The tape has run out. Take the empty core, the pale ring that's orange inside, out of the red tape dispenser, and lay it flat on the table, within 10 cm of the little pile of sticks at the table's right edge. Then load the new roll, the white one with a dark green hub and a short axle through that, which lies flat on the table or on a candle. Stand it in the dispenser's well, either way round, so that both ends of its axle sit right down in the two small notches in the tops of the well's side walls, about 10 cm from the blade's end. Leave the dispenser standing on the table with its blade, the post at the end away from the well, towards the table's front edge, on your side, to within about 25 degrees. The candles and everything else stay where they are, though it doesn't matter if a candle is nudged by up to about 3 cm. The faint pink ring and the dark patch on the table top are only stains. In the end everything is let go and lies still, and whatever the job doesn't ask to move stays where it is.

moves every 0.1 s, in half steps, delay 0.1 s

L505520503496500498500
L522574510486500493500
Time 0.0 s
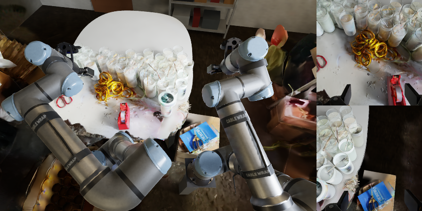C558 R572655395501587550600499499087 L404658394501588547600497502088

L550650517470500488500
L586734514453498487500
L579706511459498489500
L609752490448498493500
L586690486461500497500
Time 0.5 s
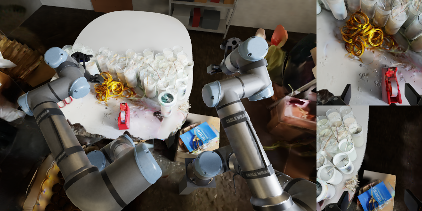C558 R572655395501587550600499499087 L411680396506594534600492503088

L609724461454500503500
L619740435451502510500
L599694441460502510500
L594686427463502513500
L573644435472502513500
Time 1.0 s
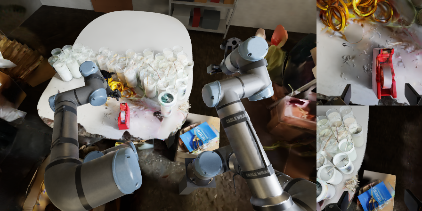C558 R572655395501587550600499499087 L427713390505599511600494505088

L550602451480500510500
L531564466488500507500
L517534482494500504500
L509518491
L504508495
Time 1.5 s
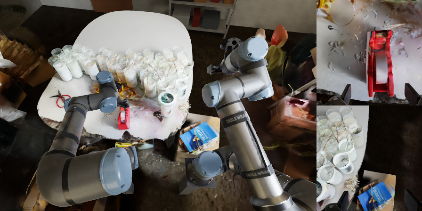C558 R572655395501587550600499499087 L434727384500600501600500505088

L501504498
hold
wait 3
L502508505
L505518509
L505528513
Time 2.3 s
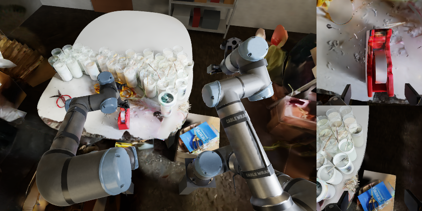C558 R572655395501587550600499499087 L435729383500600500600500505088

L506536516
L508538517
L508540517
L508540517
L508542517
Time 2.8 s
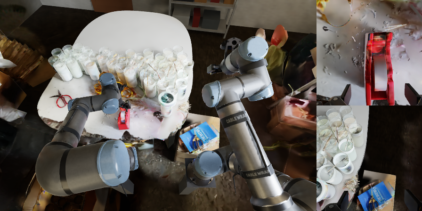C558 R572655395501587550600499499087 L436734386500600500600500504088

L507542514
L506544512
L505544509
L504544506
L503534504
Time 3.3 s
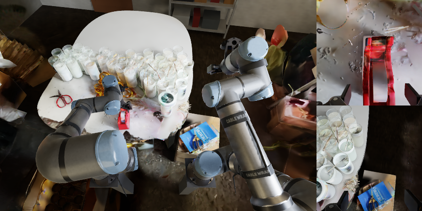C558 R572655395501587550600499499087 L436740388500600500600500504088

L502532501
L500530500
L500528500
L500528500
L500526500
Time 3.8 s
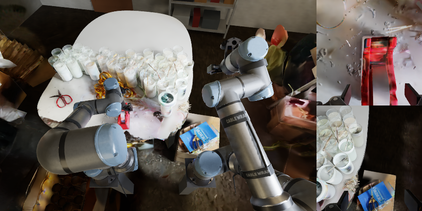C558 R572655395501587550600499499087 L437745388500600500600500504088

L500526500
L500522500
L500522500
L500520500
L500518500
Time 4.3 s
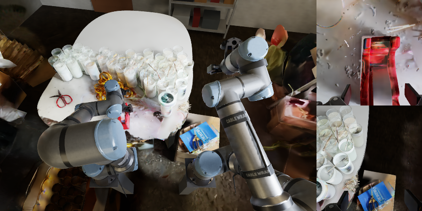C558 R572655395501587550600499499087 L437749388500600500600500504088

L500516500
L500512500
L500512500
L500512500
L500512500
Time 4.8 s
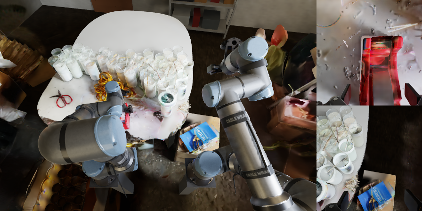C558 R572655395501587550600499499087 L437751388500600500600500504088

L500510500
L500508500
L500506500
hold
L500502500500500500460
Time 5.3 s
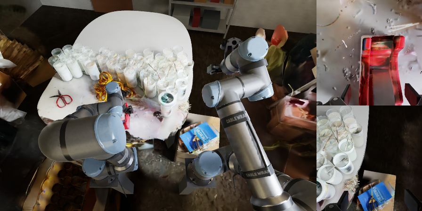C558 R572655395501587550600499499087 L437752388500600500600500504088

L500500500500500500460
L500500500500500500460
hold
L500500500500500500460
L505494498499500502460
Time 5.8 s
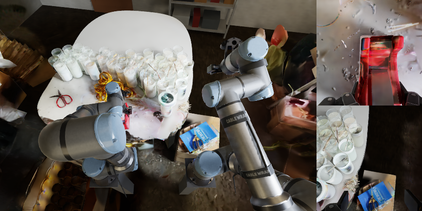C558 R572655395501587550600499499087 L437753388500600500600500504065

L505494498499500502460
L505494498500500500460
L504494500
L501494503
L501494503
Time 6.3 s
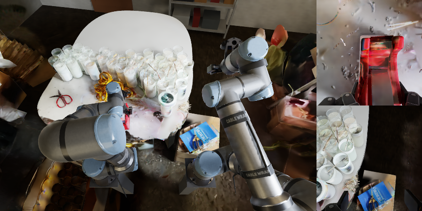C558 R572655395501587550600499499087 L437752387500600500600500504065

L500496504
L498496504
L498496504
hold
hold
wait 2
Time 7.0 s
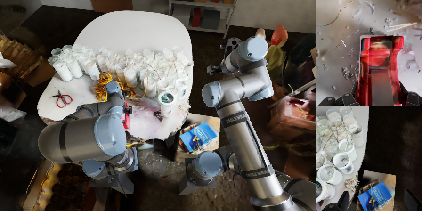C558 R572655395501587550600499499087 L437751388500600500600500504065

L501492498
L501482498
L501482498
L501486498
L500492500
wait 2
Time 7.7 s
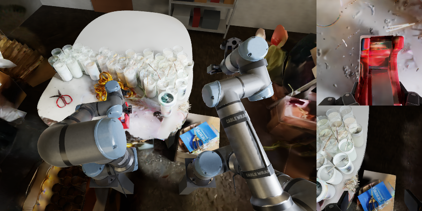C558 R572655395501587550600499499087 L437749388500600500600500504065

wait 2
L501500498499488502490
L501500498499476502490
L500500500499454502490
L500500500500436500490
L500502500500410500490
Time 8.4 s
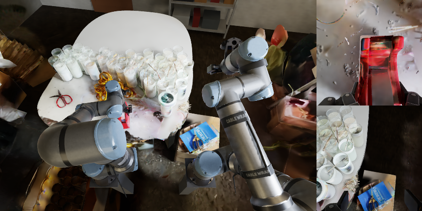C558 R572655395501587550600499499087 L437749388500600500599500514065

L500502500500390500490
L500502500500370500490
L500502500500354500490
L500502500500344500490
L503502499500338500490
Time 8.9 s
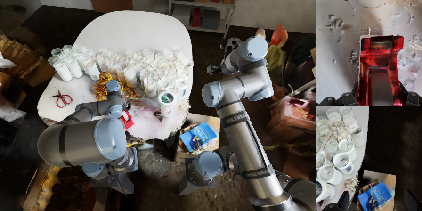C558 R572655395501587550600499499087 L437749388500600500575500566065

L503502499500336500490
L503500499500334500490
L500500500500334500490
L500500500501332498490
L500502500501336498490
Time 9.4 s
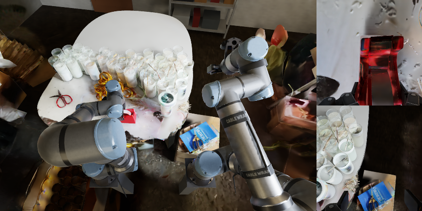C558 R572655395501587550600499499087 L437749388499600500490500600065

L500502500501338498490
L500502500500344500490
L501502498500352500490
L501502498500370500490
L501502498500386500490
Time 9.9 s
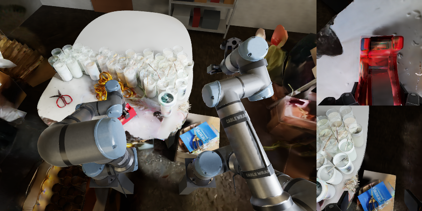C558 R572655395501587550600499499087 L437749388500600500421500561065

L501502498500408500490
L501502498500426500490
L501508498500450500490
L501512498500470500490
L501518498500484500490
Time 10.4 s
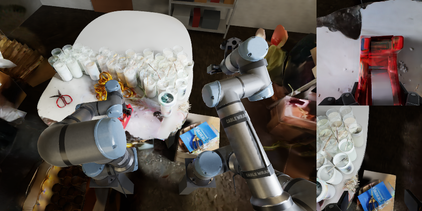C558 R572655395501587550600499499087 L437749388500600500403500526065

L501522498498492499490
L501518498
L501514498
L501508498500500500514
L501506498500500500513
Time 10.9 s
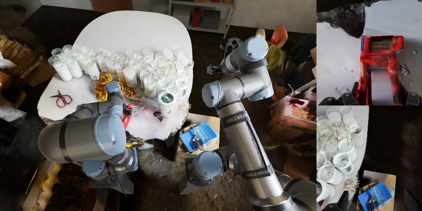C558 R572655395501587550600499499087 L437751388500600500402500521065

L501504498500500500513
L501502498500500500513
L500502496500500500509
L500502496
hold
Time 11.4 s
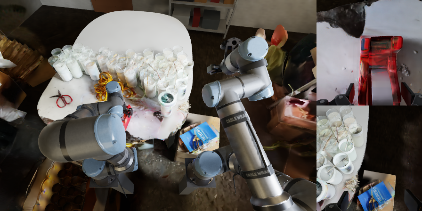C558 R572655395501587550600499499087 L437752388500600500402500521078

hold
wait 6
L499488502
L499478502
L501466503
L501460503
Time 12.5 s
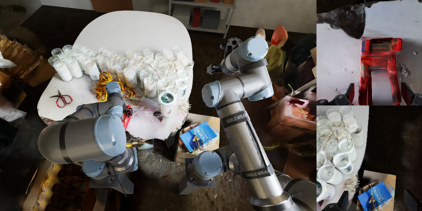C558 R572655395501587550600499499087 L437751387500600500402500521078

L501456503
L500454504
L498456510
L498456514
L498468513
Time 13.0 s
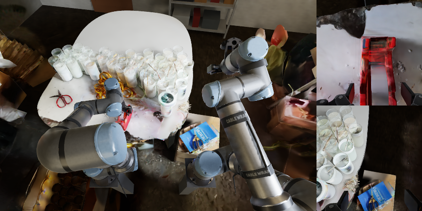C558 R572655395501587550600499499087 L437745388500600500402500521078

L498478510
L499486506
L498492504
L499496502
hold
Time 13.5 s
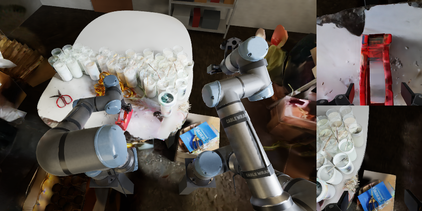C558 R572655395501587550600499499087 L437741389500600500402500521078

hold
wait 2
L503502504500500500462
L505506504500500500462
L505506504500500500460
L505504504
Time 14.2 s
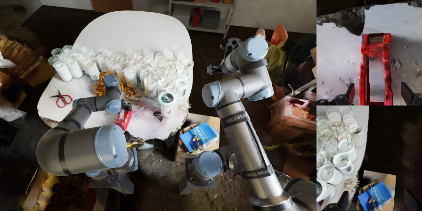C558 R572655395501587550600499499087 L437741390500600500402500521070

L504502502500500500460
L502502501500500500460
L502502501500500500461
L502502501500500500462
L502500501500500500475
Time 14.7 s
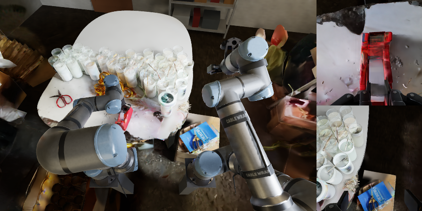C558 R572655395501587550600499499087 L437741390500600500402500521025

L500500500500500500475
L501488498498500499476
L501478498
L501466498
L500458500
L500454500
L500452500
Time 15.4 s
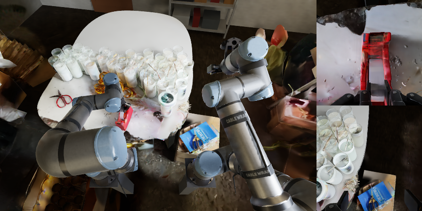C558 R572655395501587550600499499087 L437738390500600500402500521025

L500450500
L500450500
L500450500
L500450500
L501450498
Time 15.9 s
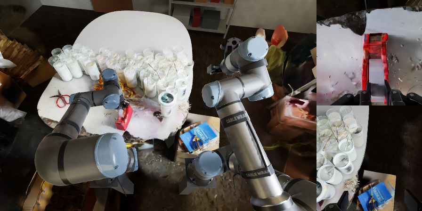C558 R572655395501587550600499499087 L437731390500600500402500521025

L499450497
L499450497
L501450498
L500450500
L500452500
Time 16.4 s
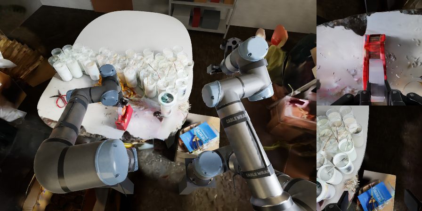C558 R572655395501587550600499499087 L437723390500600500402500521025

L500462500
L500474500
L500484500
L500492500
L499496497
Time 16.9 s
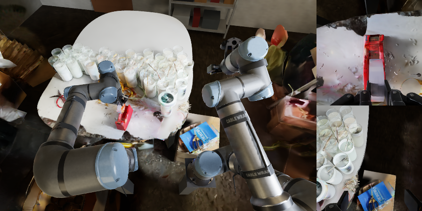C558 R572655395501587550600499499087 L437718390500600500402500521025

hold
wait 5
L504502500
L513502500494500504490
L530502497488500507490
L551502495480500515490
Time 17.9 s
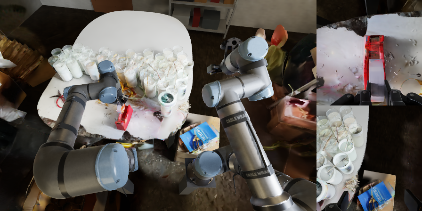C558 R572655395501587550600499499087 L438718390500600498402500521025

L570500491474502523490
L592500488469502532490
L611500484467504542490
L631500480469508552490
L648500477473512562490
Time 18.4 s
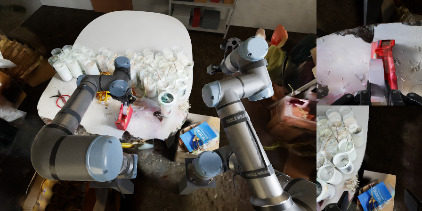C558 R572655395501587550600499499087 L450719388485597483403489522025

L664500471480518570490
L678500465490522577490
L693500456501528582490
L705502446512534583490
L712504436524540580490
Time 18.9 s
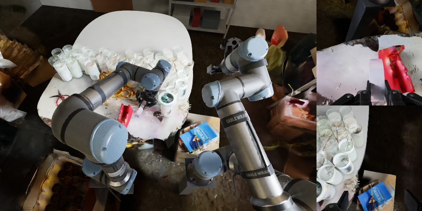C558 R572655395501587550600499499087 L473719384452585478414460532025

L714508426533546575490
L710510416539550567490
L702514410541550557490
L686516407542550547490
L663516409540546537490
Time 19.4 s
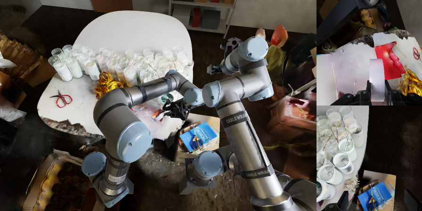C558 R572655395501587550600499499087 L504720373422562504444427540025

L633516419534538527490
L598512438526530519490
L564508457517520510490
L538504476511512505490
L521502488505506503490
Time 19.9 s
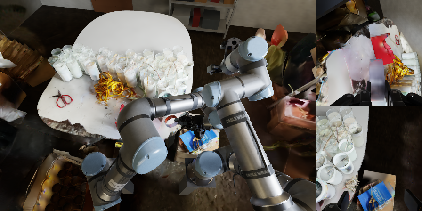C558 R572655395501587550600499499087 L522722362417548528462414535025

L512502494
L508502497
L505500498
hold
hold
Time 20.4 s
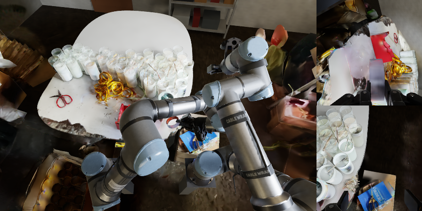C558 R572655395501587550600499499087 L524722361417547530464413535025

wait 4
L509512518504500500490
L538542560513500502490
L573586612523502502490
L597626659533502505490
L603650675538504505490
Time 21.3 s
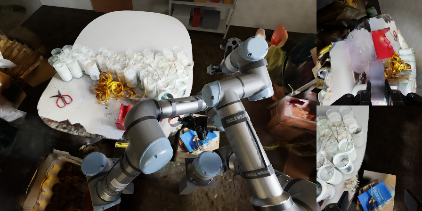C558 R572655395501587550600499499087 L528726367417545533464412531025

L580622640530504503490
L560604612523502502490
L536568570515502501490
L520542543509500500490
L509522524
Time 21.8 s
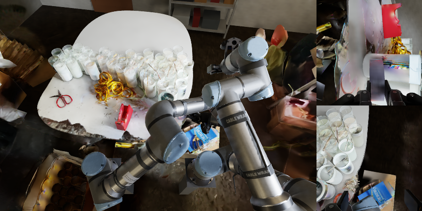C558 R572655395501587550600499499087 L540743386417538540466408518025

L503512512
L501506507
L500502504
hold
hold
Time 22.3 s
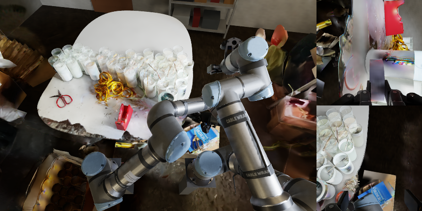C558 R572655395501587550600499499087 L540745388417538540466407517025

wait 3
L495508502
L489514504
L484522506
L481526508
L479528508
L478528509
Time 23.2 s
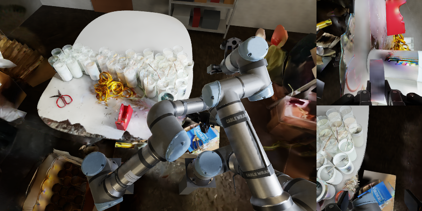C558 R572655395501587550600499499087 L539748389417538540466407517025

L483526508
L487522505
L492518503
L495518502
L497514501
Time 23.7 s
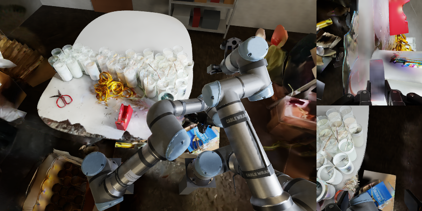C558 R572655395501587550600499499087 L537751390417538540466407516025

L498510499
L498506499
hold
L498502499499500502514
L498502499499500502514
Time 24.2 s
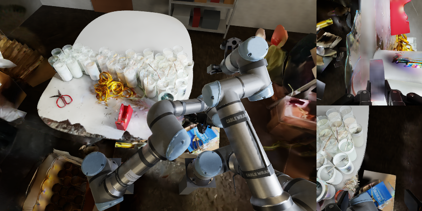C558 R572655395501587550600499499087 L537752390417538540466407517025

L500500500499500502524
L500500500500500500524
L502498501500500500517
L502498501501500498509
L512498494
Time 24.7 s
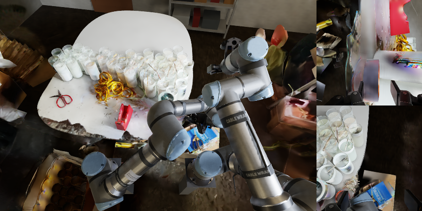C558 R572655395501587550600499499087 L536753390416537540467407517048

L520498490
L529498485
L535500481
L533492482
L530484483
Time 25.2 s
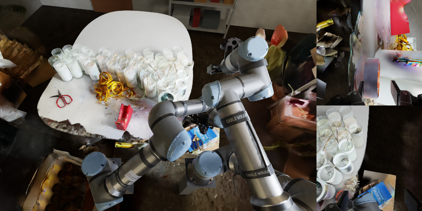C558 R572655395501587550600499499087 L539752389417538540466407517048

L524474487500500500512
L519466489500500500512
L513462491500500500512
L508458493500500500512
L505456494
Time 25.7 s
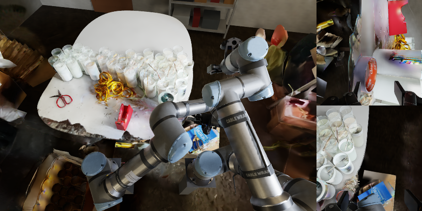C558 R572655395501587550600499499087 L543749388417538540466407517059

L504452497
L504452497
L503452499
L501462498
L501472498
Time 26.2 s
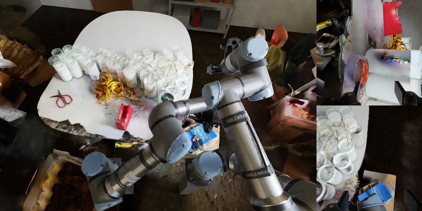C558 R572655395501587550600499499087 L543743387417537540466407517060

L501482498
L501490498
L501492498
L501494498
L501496498
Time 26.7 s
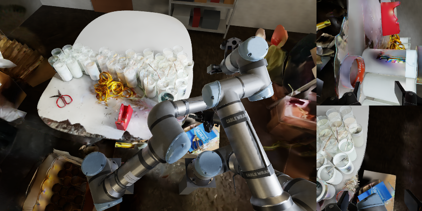C558 R572655395501587550600499499087 L543740387417538540466407517060

hold
hold
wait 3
L489492499504502506500
L463466503509504518500
L433432506518512533500
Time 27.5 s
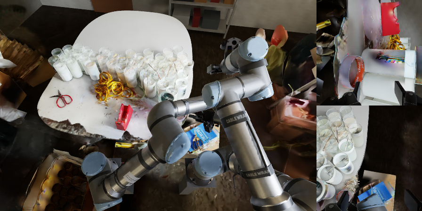C558 R572655395501587550600499499087 L543739387417537541467407516060

L409400510526520543500
L402380516530528549500
L410382517528532549500
L432404517521528539500
L456434513514522527500
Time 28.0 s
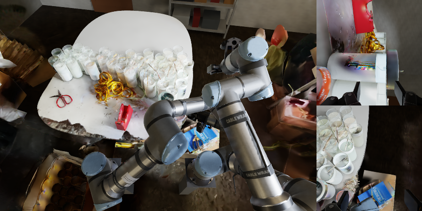C558 R572655395501587550600499499087 L530725388416513552488401506060

L476462509508514515500
L488480506503508508500
L494490504
L496496503
hold
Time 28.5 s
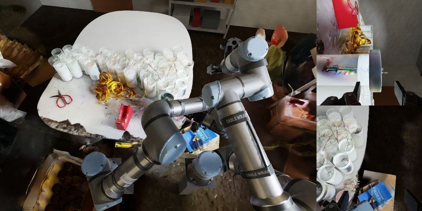C558 R572655395501587550600499499087 L526719390419504559497400502060

hold
hold
hold
hold
L493500506500500500480
L484502510500500500480
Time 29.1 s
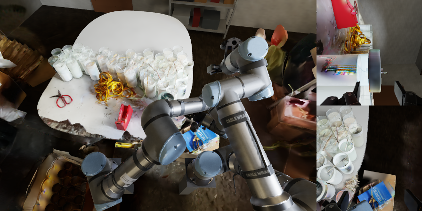C558 R572655395501587550600499499087 L526719390419503559497400502060

L477502516500500500480
L473502520
L471502519500500500495
L471502519
L474502518
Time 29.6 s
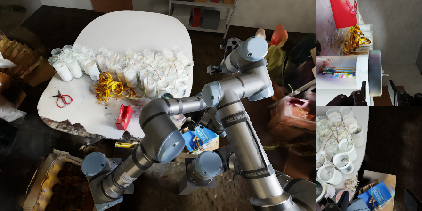C558 R572655395501587550600499499087 L523719392419503559498400502040

L476500518
L479500517
L480500515
L486500511501500498460
L490500506501500498460
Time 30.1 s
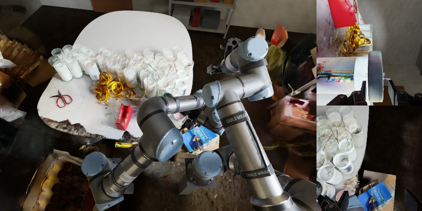C558 R572655395501587550600499499087 L519719395419503559498400502040

L494500504500500500460
hold
L499500502500500500475
L500500500500500500477
L507500494500500500477
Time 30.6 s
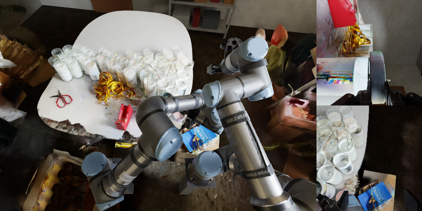C558 R572655395501587550600499499087 L518719395419504559497400502023

L513500491500500500477
L520500485
L525500481
L521502483500500500514
L515502487500500500513
L510502494500500500513
L506502496500500500513
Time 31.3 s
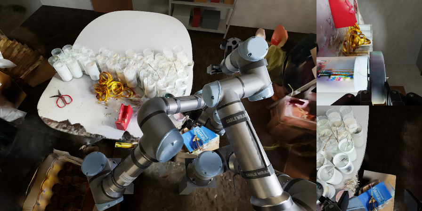C558 R572655395501587550600499499087 L521719394419504559497400502026

L499504502500500500506
L490504506
L483504512
L477506516
L480502515500500500464
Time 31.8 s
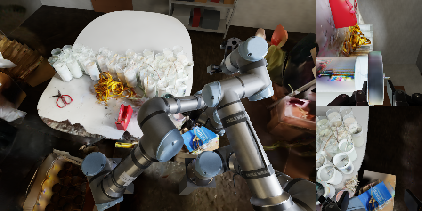C558 R572655395501587550600499499087 L520719394419504559497400502036

L486500511500500500464
L492500507500500500464
L496498503
L499498502500500500476
L499498502500500500476
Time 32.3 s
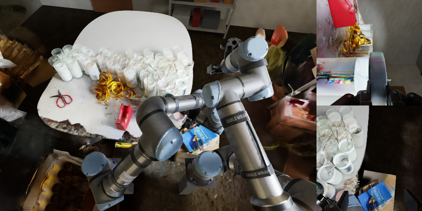C558 R572655395501587550600499499087 L518719395419503559497400502024

L499488502500500500476
L500476500
L500466500
L500458500
L500454500
L500452500
L500450500
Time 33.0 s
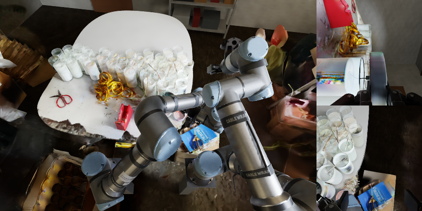C558 R572655395501587550600499499087 L518715395419503559498400503024

L502450501
L503462499
L503474499
L503484499
L501492498
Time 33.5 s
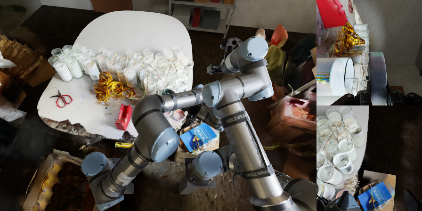C558 R572655395501587550600499499087 L518709396419503559498400503024

L501496498
L501498498
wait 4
L495500502500498500490
L476496504498492499490
L449490509495482497490
L414484514490470493490
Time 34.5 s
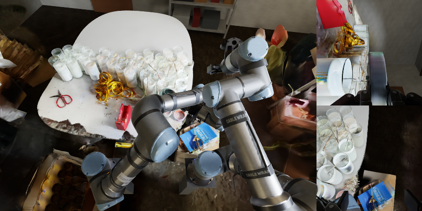C558 R572655395501587550600499499087 L518707395419504558497400503024

L379480513485458490490
L346478511480446486490
L319480503474436481490
L302484493468430474490
L292492481464424463490
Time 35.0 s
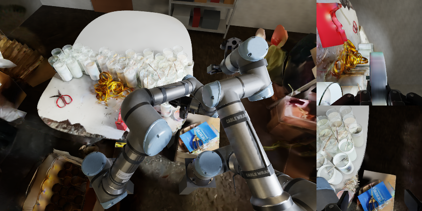C558 R572655395501587550600499499087 L496704397407514534489401511024

L290502467461422453490
L297514457459424443490
L310524448461426433490
L330534444464432421490
L351540445470440413490
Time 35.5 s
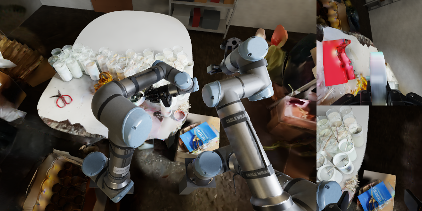C558 R572655395501587550600499499087 L468704392408539494461410519024

L373544451478448406490
L394546461487458401490
L415544473499468400490
L431540487511478401490
L444532502520486406490
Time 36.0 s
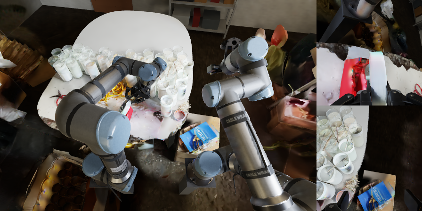C558 R572655395501587550600499499087 L449710385442574467419442512024

L453524515529494414490
L459516525536500424490
L463508531541506433490
L466500535544508445490
L469496536543510456490
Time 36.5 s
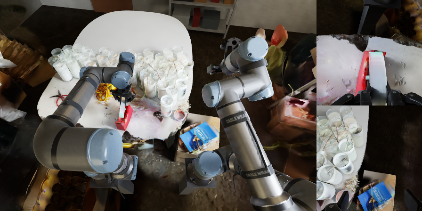C558 R572655395501587550600499499087 L442714387481596478402481503024

L473492534539510465490
L478492527533510473490
L482494520524508482490
L488496512516506490490
L492500507509502495490
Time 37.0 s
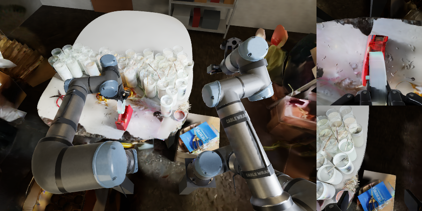C558 R572655395501587550600499499087 L439713392498600497400498506024

L496500505
L497502501
hold
hold
hold
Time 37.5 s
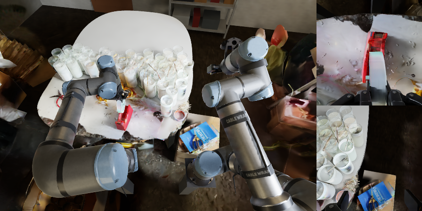C558 R572655395501587550600499499087 L438712392500600500400500507024

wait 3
L500512500500510500490
L500522500499522502490
L500534500501528503490
L500540500500532504490
L502532501501524503490
L502534501501518503490
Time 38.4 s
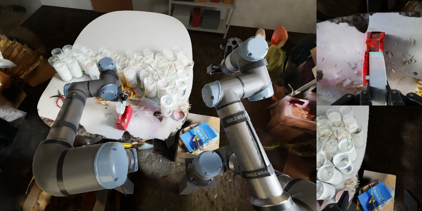C558 R572655395501587550600499499087 L438716392499600500401499516024

L502532501499510502490
L502530501500506500490
L500530500
L500528500
L500528500
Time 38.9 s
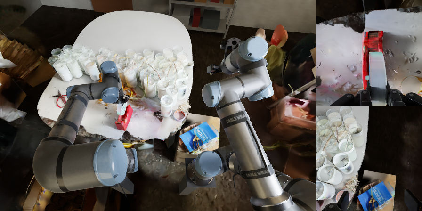C558 R572655395501587550600499499087 L438721392498600500402498522024

L500524500
L500522500
L500520500
L500520500
L500518500
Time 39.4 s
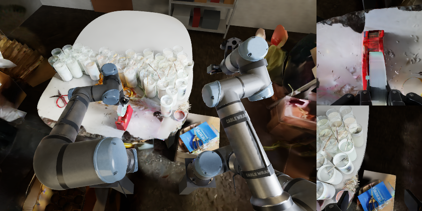C558 R572655395501587550600499499087 L438724392498600500403498522024

L502518501
L502514501
L502512501
L502512501
L500512500
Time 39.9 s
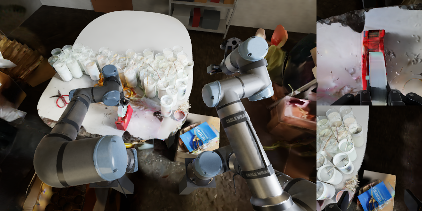C558 R572655395501587550600499499087 L438727392498600500403498522024

L500510500
L500510500
L500508500
L502508501
L502508501
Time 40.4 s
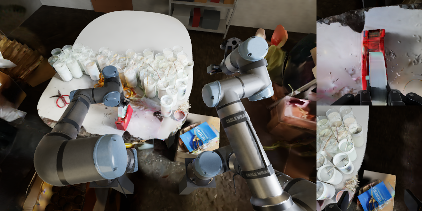C558 R572655395501587550600499499087 L438728392498600500403498522024

L502508501
L502508501
L500508500
L500508500
L500508500
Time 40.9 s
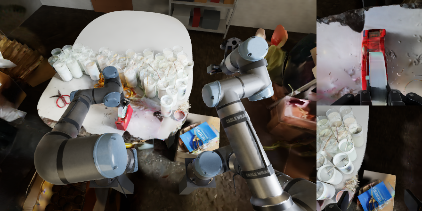C558 R572655395501587550600499499087 L438729392498600500403498522024

L502508501
L502508501
L502506501
L502506501
L500504500
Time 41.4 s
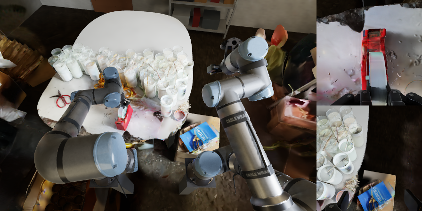C558 R572655395501587550600499499087 L438730392498600500403498522024

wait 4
L502506501
L502510501
L502514501
L501512498
L501512498
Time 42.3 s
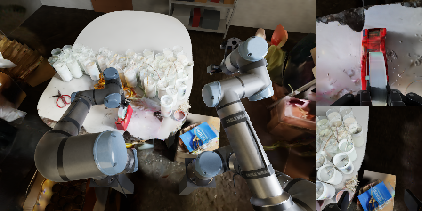C558 R572655395501587550600499499087 L438732392498600500403498522024

L501512498
L501512498
L503512499
L502510501
L502510501
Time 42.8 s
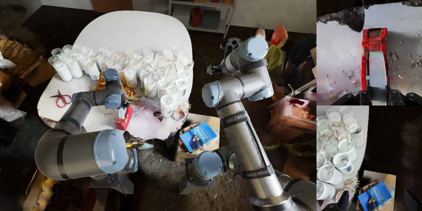C558 R572655395501587550600499499087 L438733392498600500403498522024

L502508501
L501508498
L501508498
L501508498
L501508498
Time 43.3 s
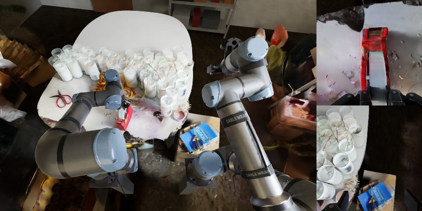C558 R572655395501587550600499499087 L438735392498600500403498522024

L503508499
L502508501
L502508501
L502508501
L503508499
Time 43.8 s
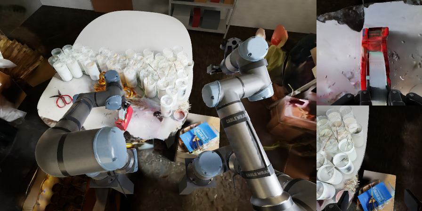C558 R572655395501587550600499499087 L438736392498600500403498522024

L503508499
L501506498
L501504498
hold
hold
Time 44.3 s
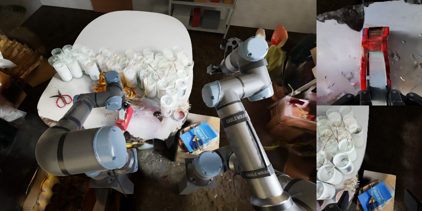C558 R572655395501587550600499499087 L438737392498600501403498522024

hold
L501502498500500500526
L501500498500500500526
L501500498500500500526
L501500498500500500526
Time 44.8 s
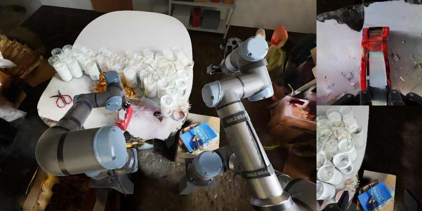C558 R572655395501587550600499499087 L438737392498600501403498522028

L500498500500500500518
L501498503
L501498503
hold
hold
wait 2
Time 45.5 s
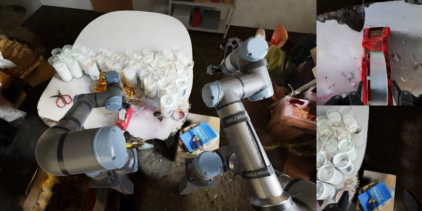C558 R572655395501587550600499499087 L438737392498600500403498522050

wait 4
L499490497
L499478497
L499466497
L500456500
L500452500
L499450502
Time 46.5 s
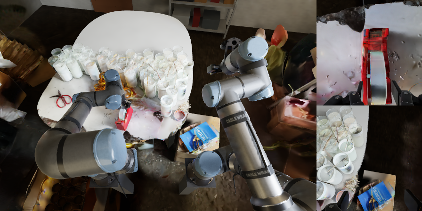C558 R572655395501587550600499499087 L438734392498600500403498522050

L500450500
L500450500
L500450500
L500450500
L500462500
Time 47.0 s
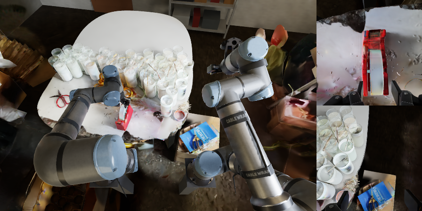C558 R572655395501587550600499499087 L438726392498600500403498522050

L500474500
L500484500
L500490500
L500496500
hold
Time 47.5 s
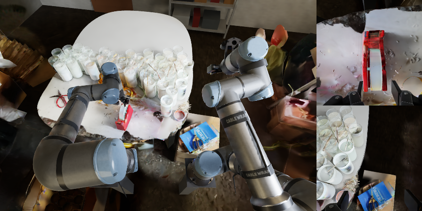C558 R572655395501587550600499499087 L438722392498600500403498522050

hold
hold
hold
hold
hold
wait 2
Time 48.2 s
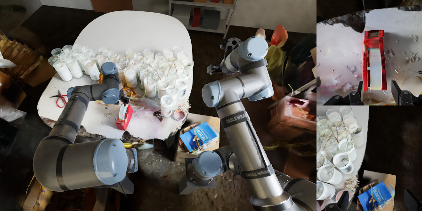C558 R572655395501587550600499499087 L438722392498600501403498522050

hold
hold
hold
hold
hold
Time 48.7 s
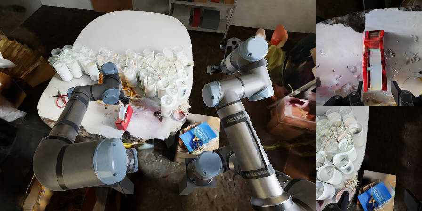C558 R572655395501587550600499499087 L438723392498600500403498522050

hold
hold
hold
hold
hold
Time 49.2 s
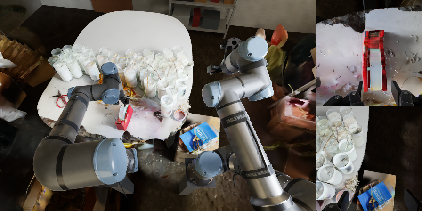C558 R572655395501587550600499499087 L438723392498600500403498522050

done
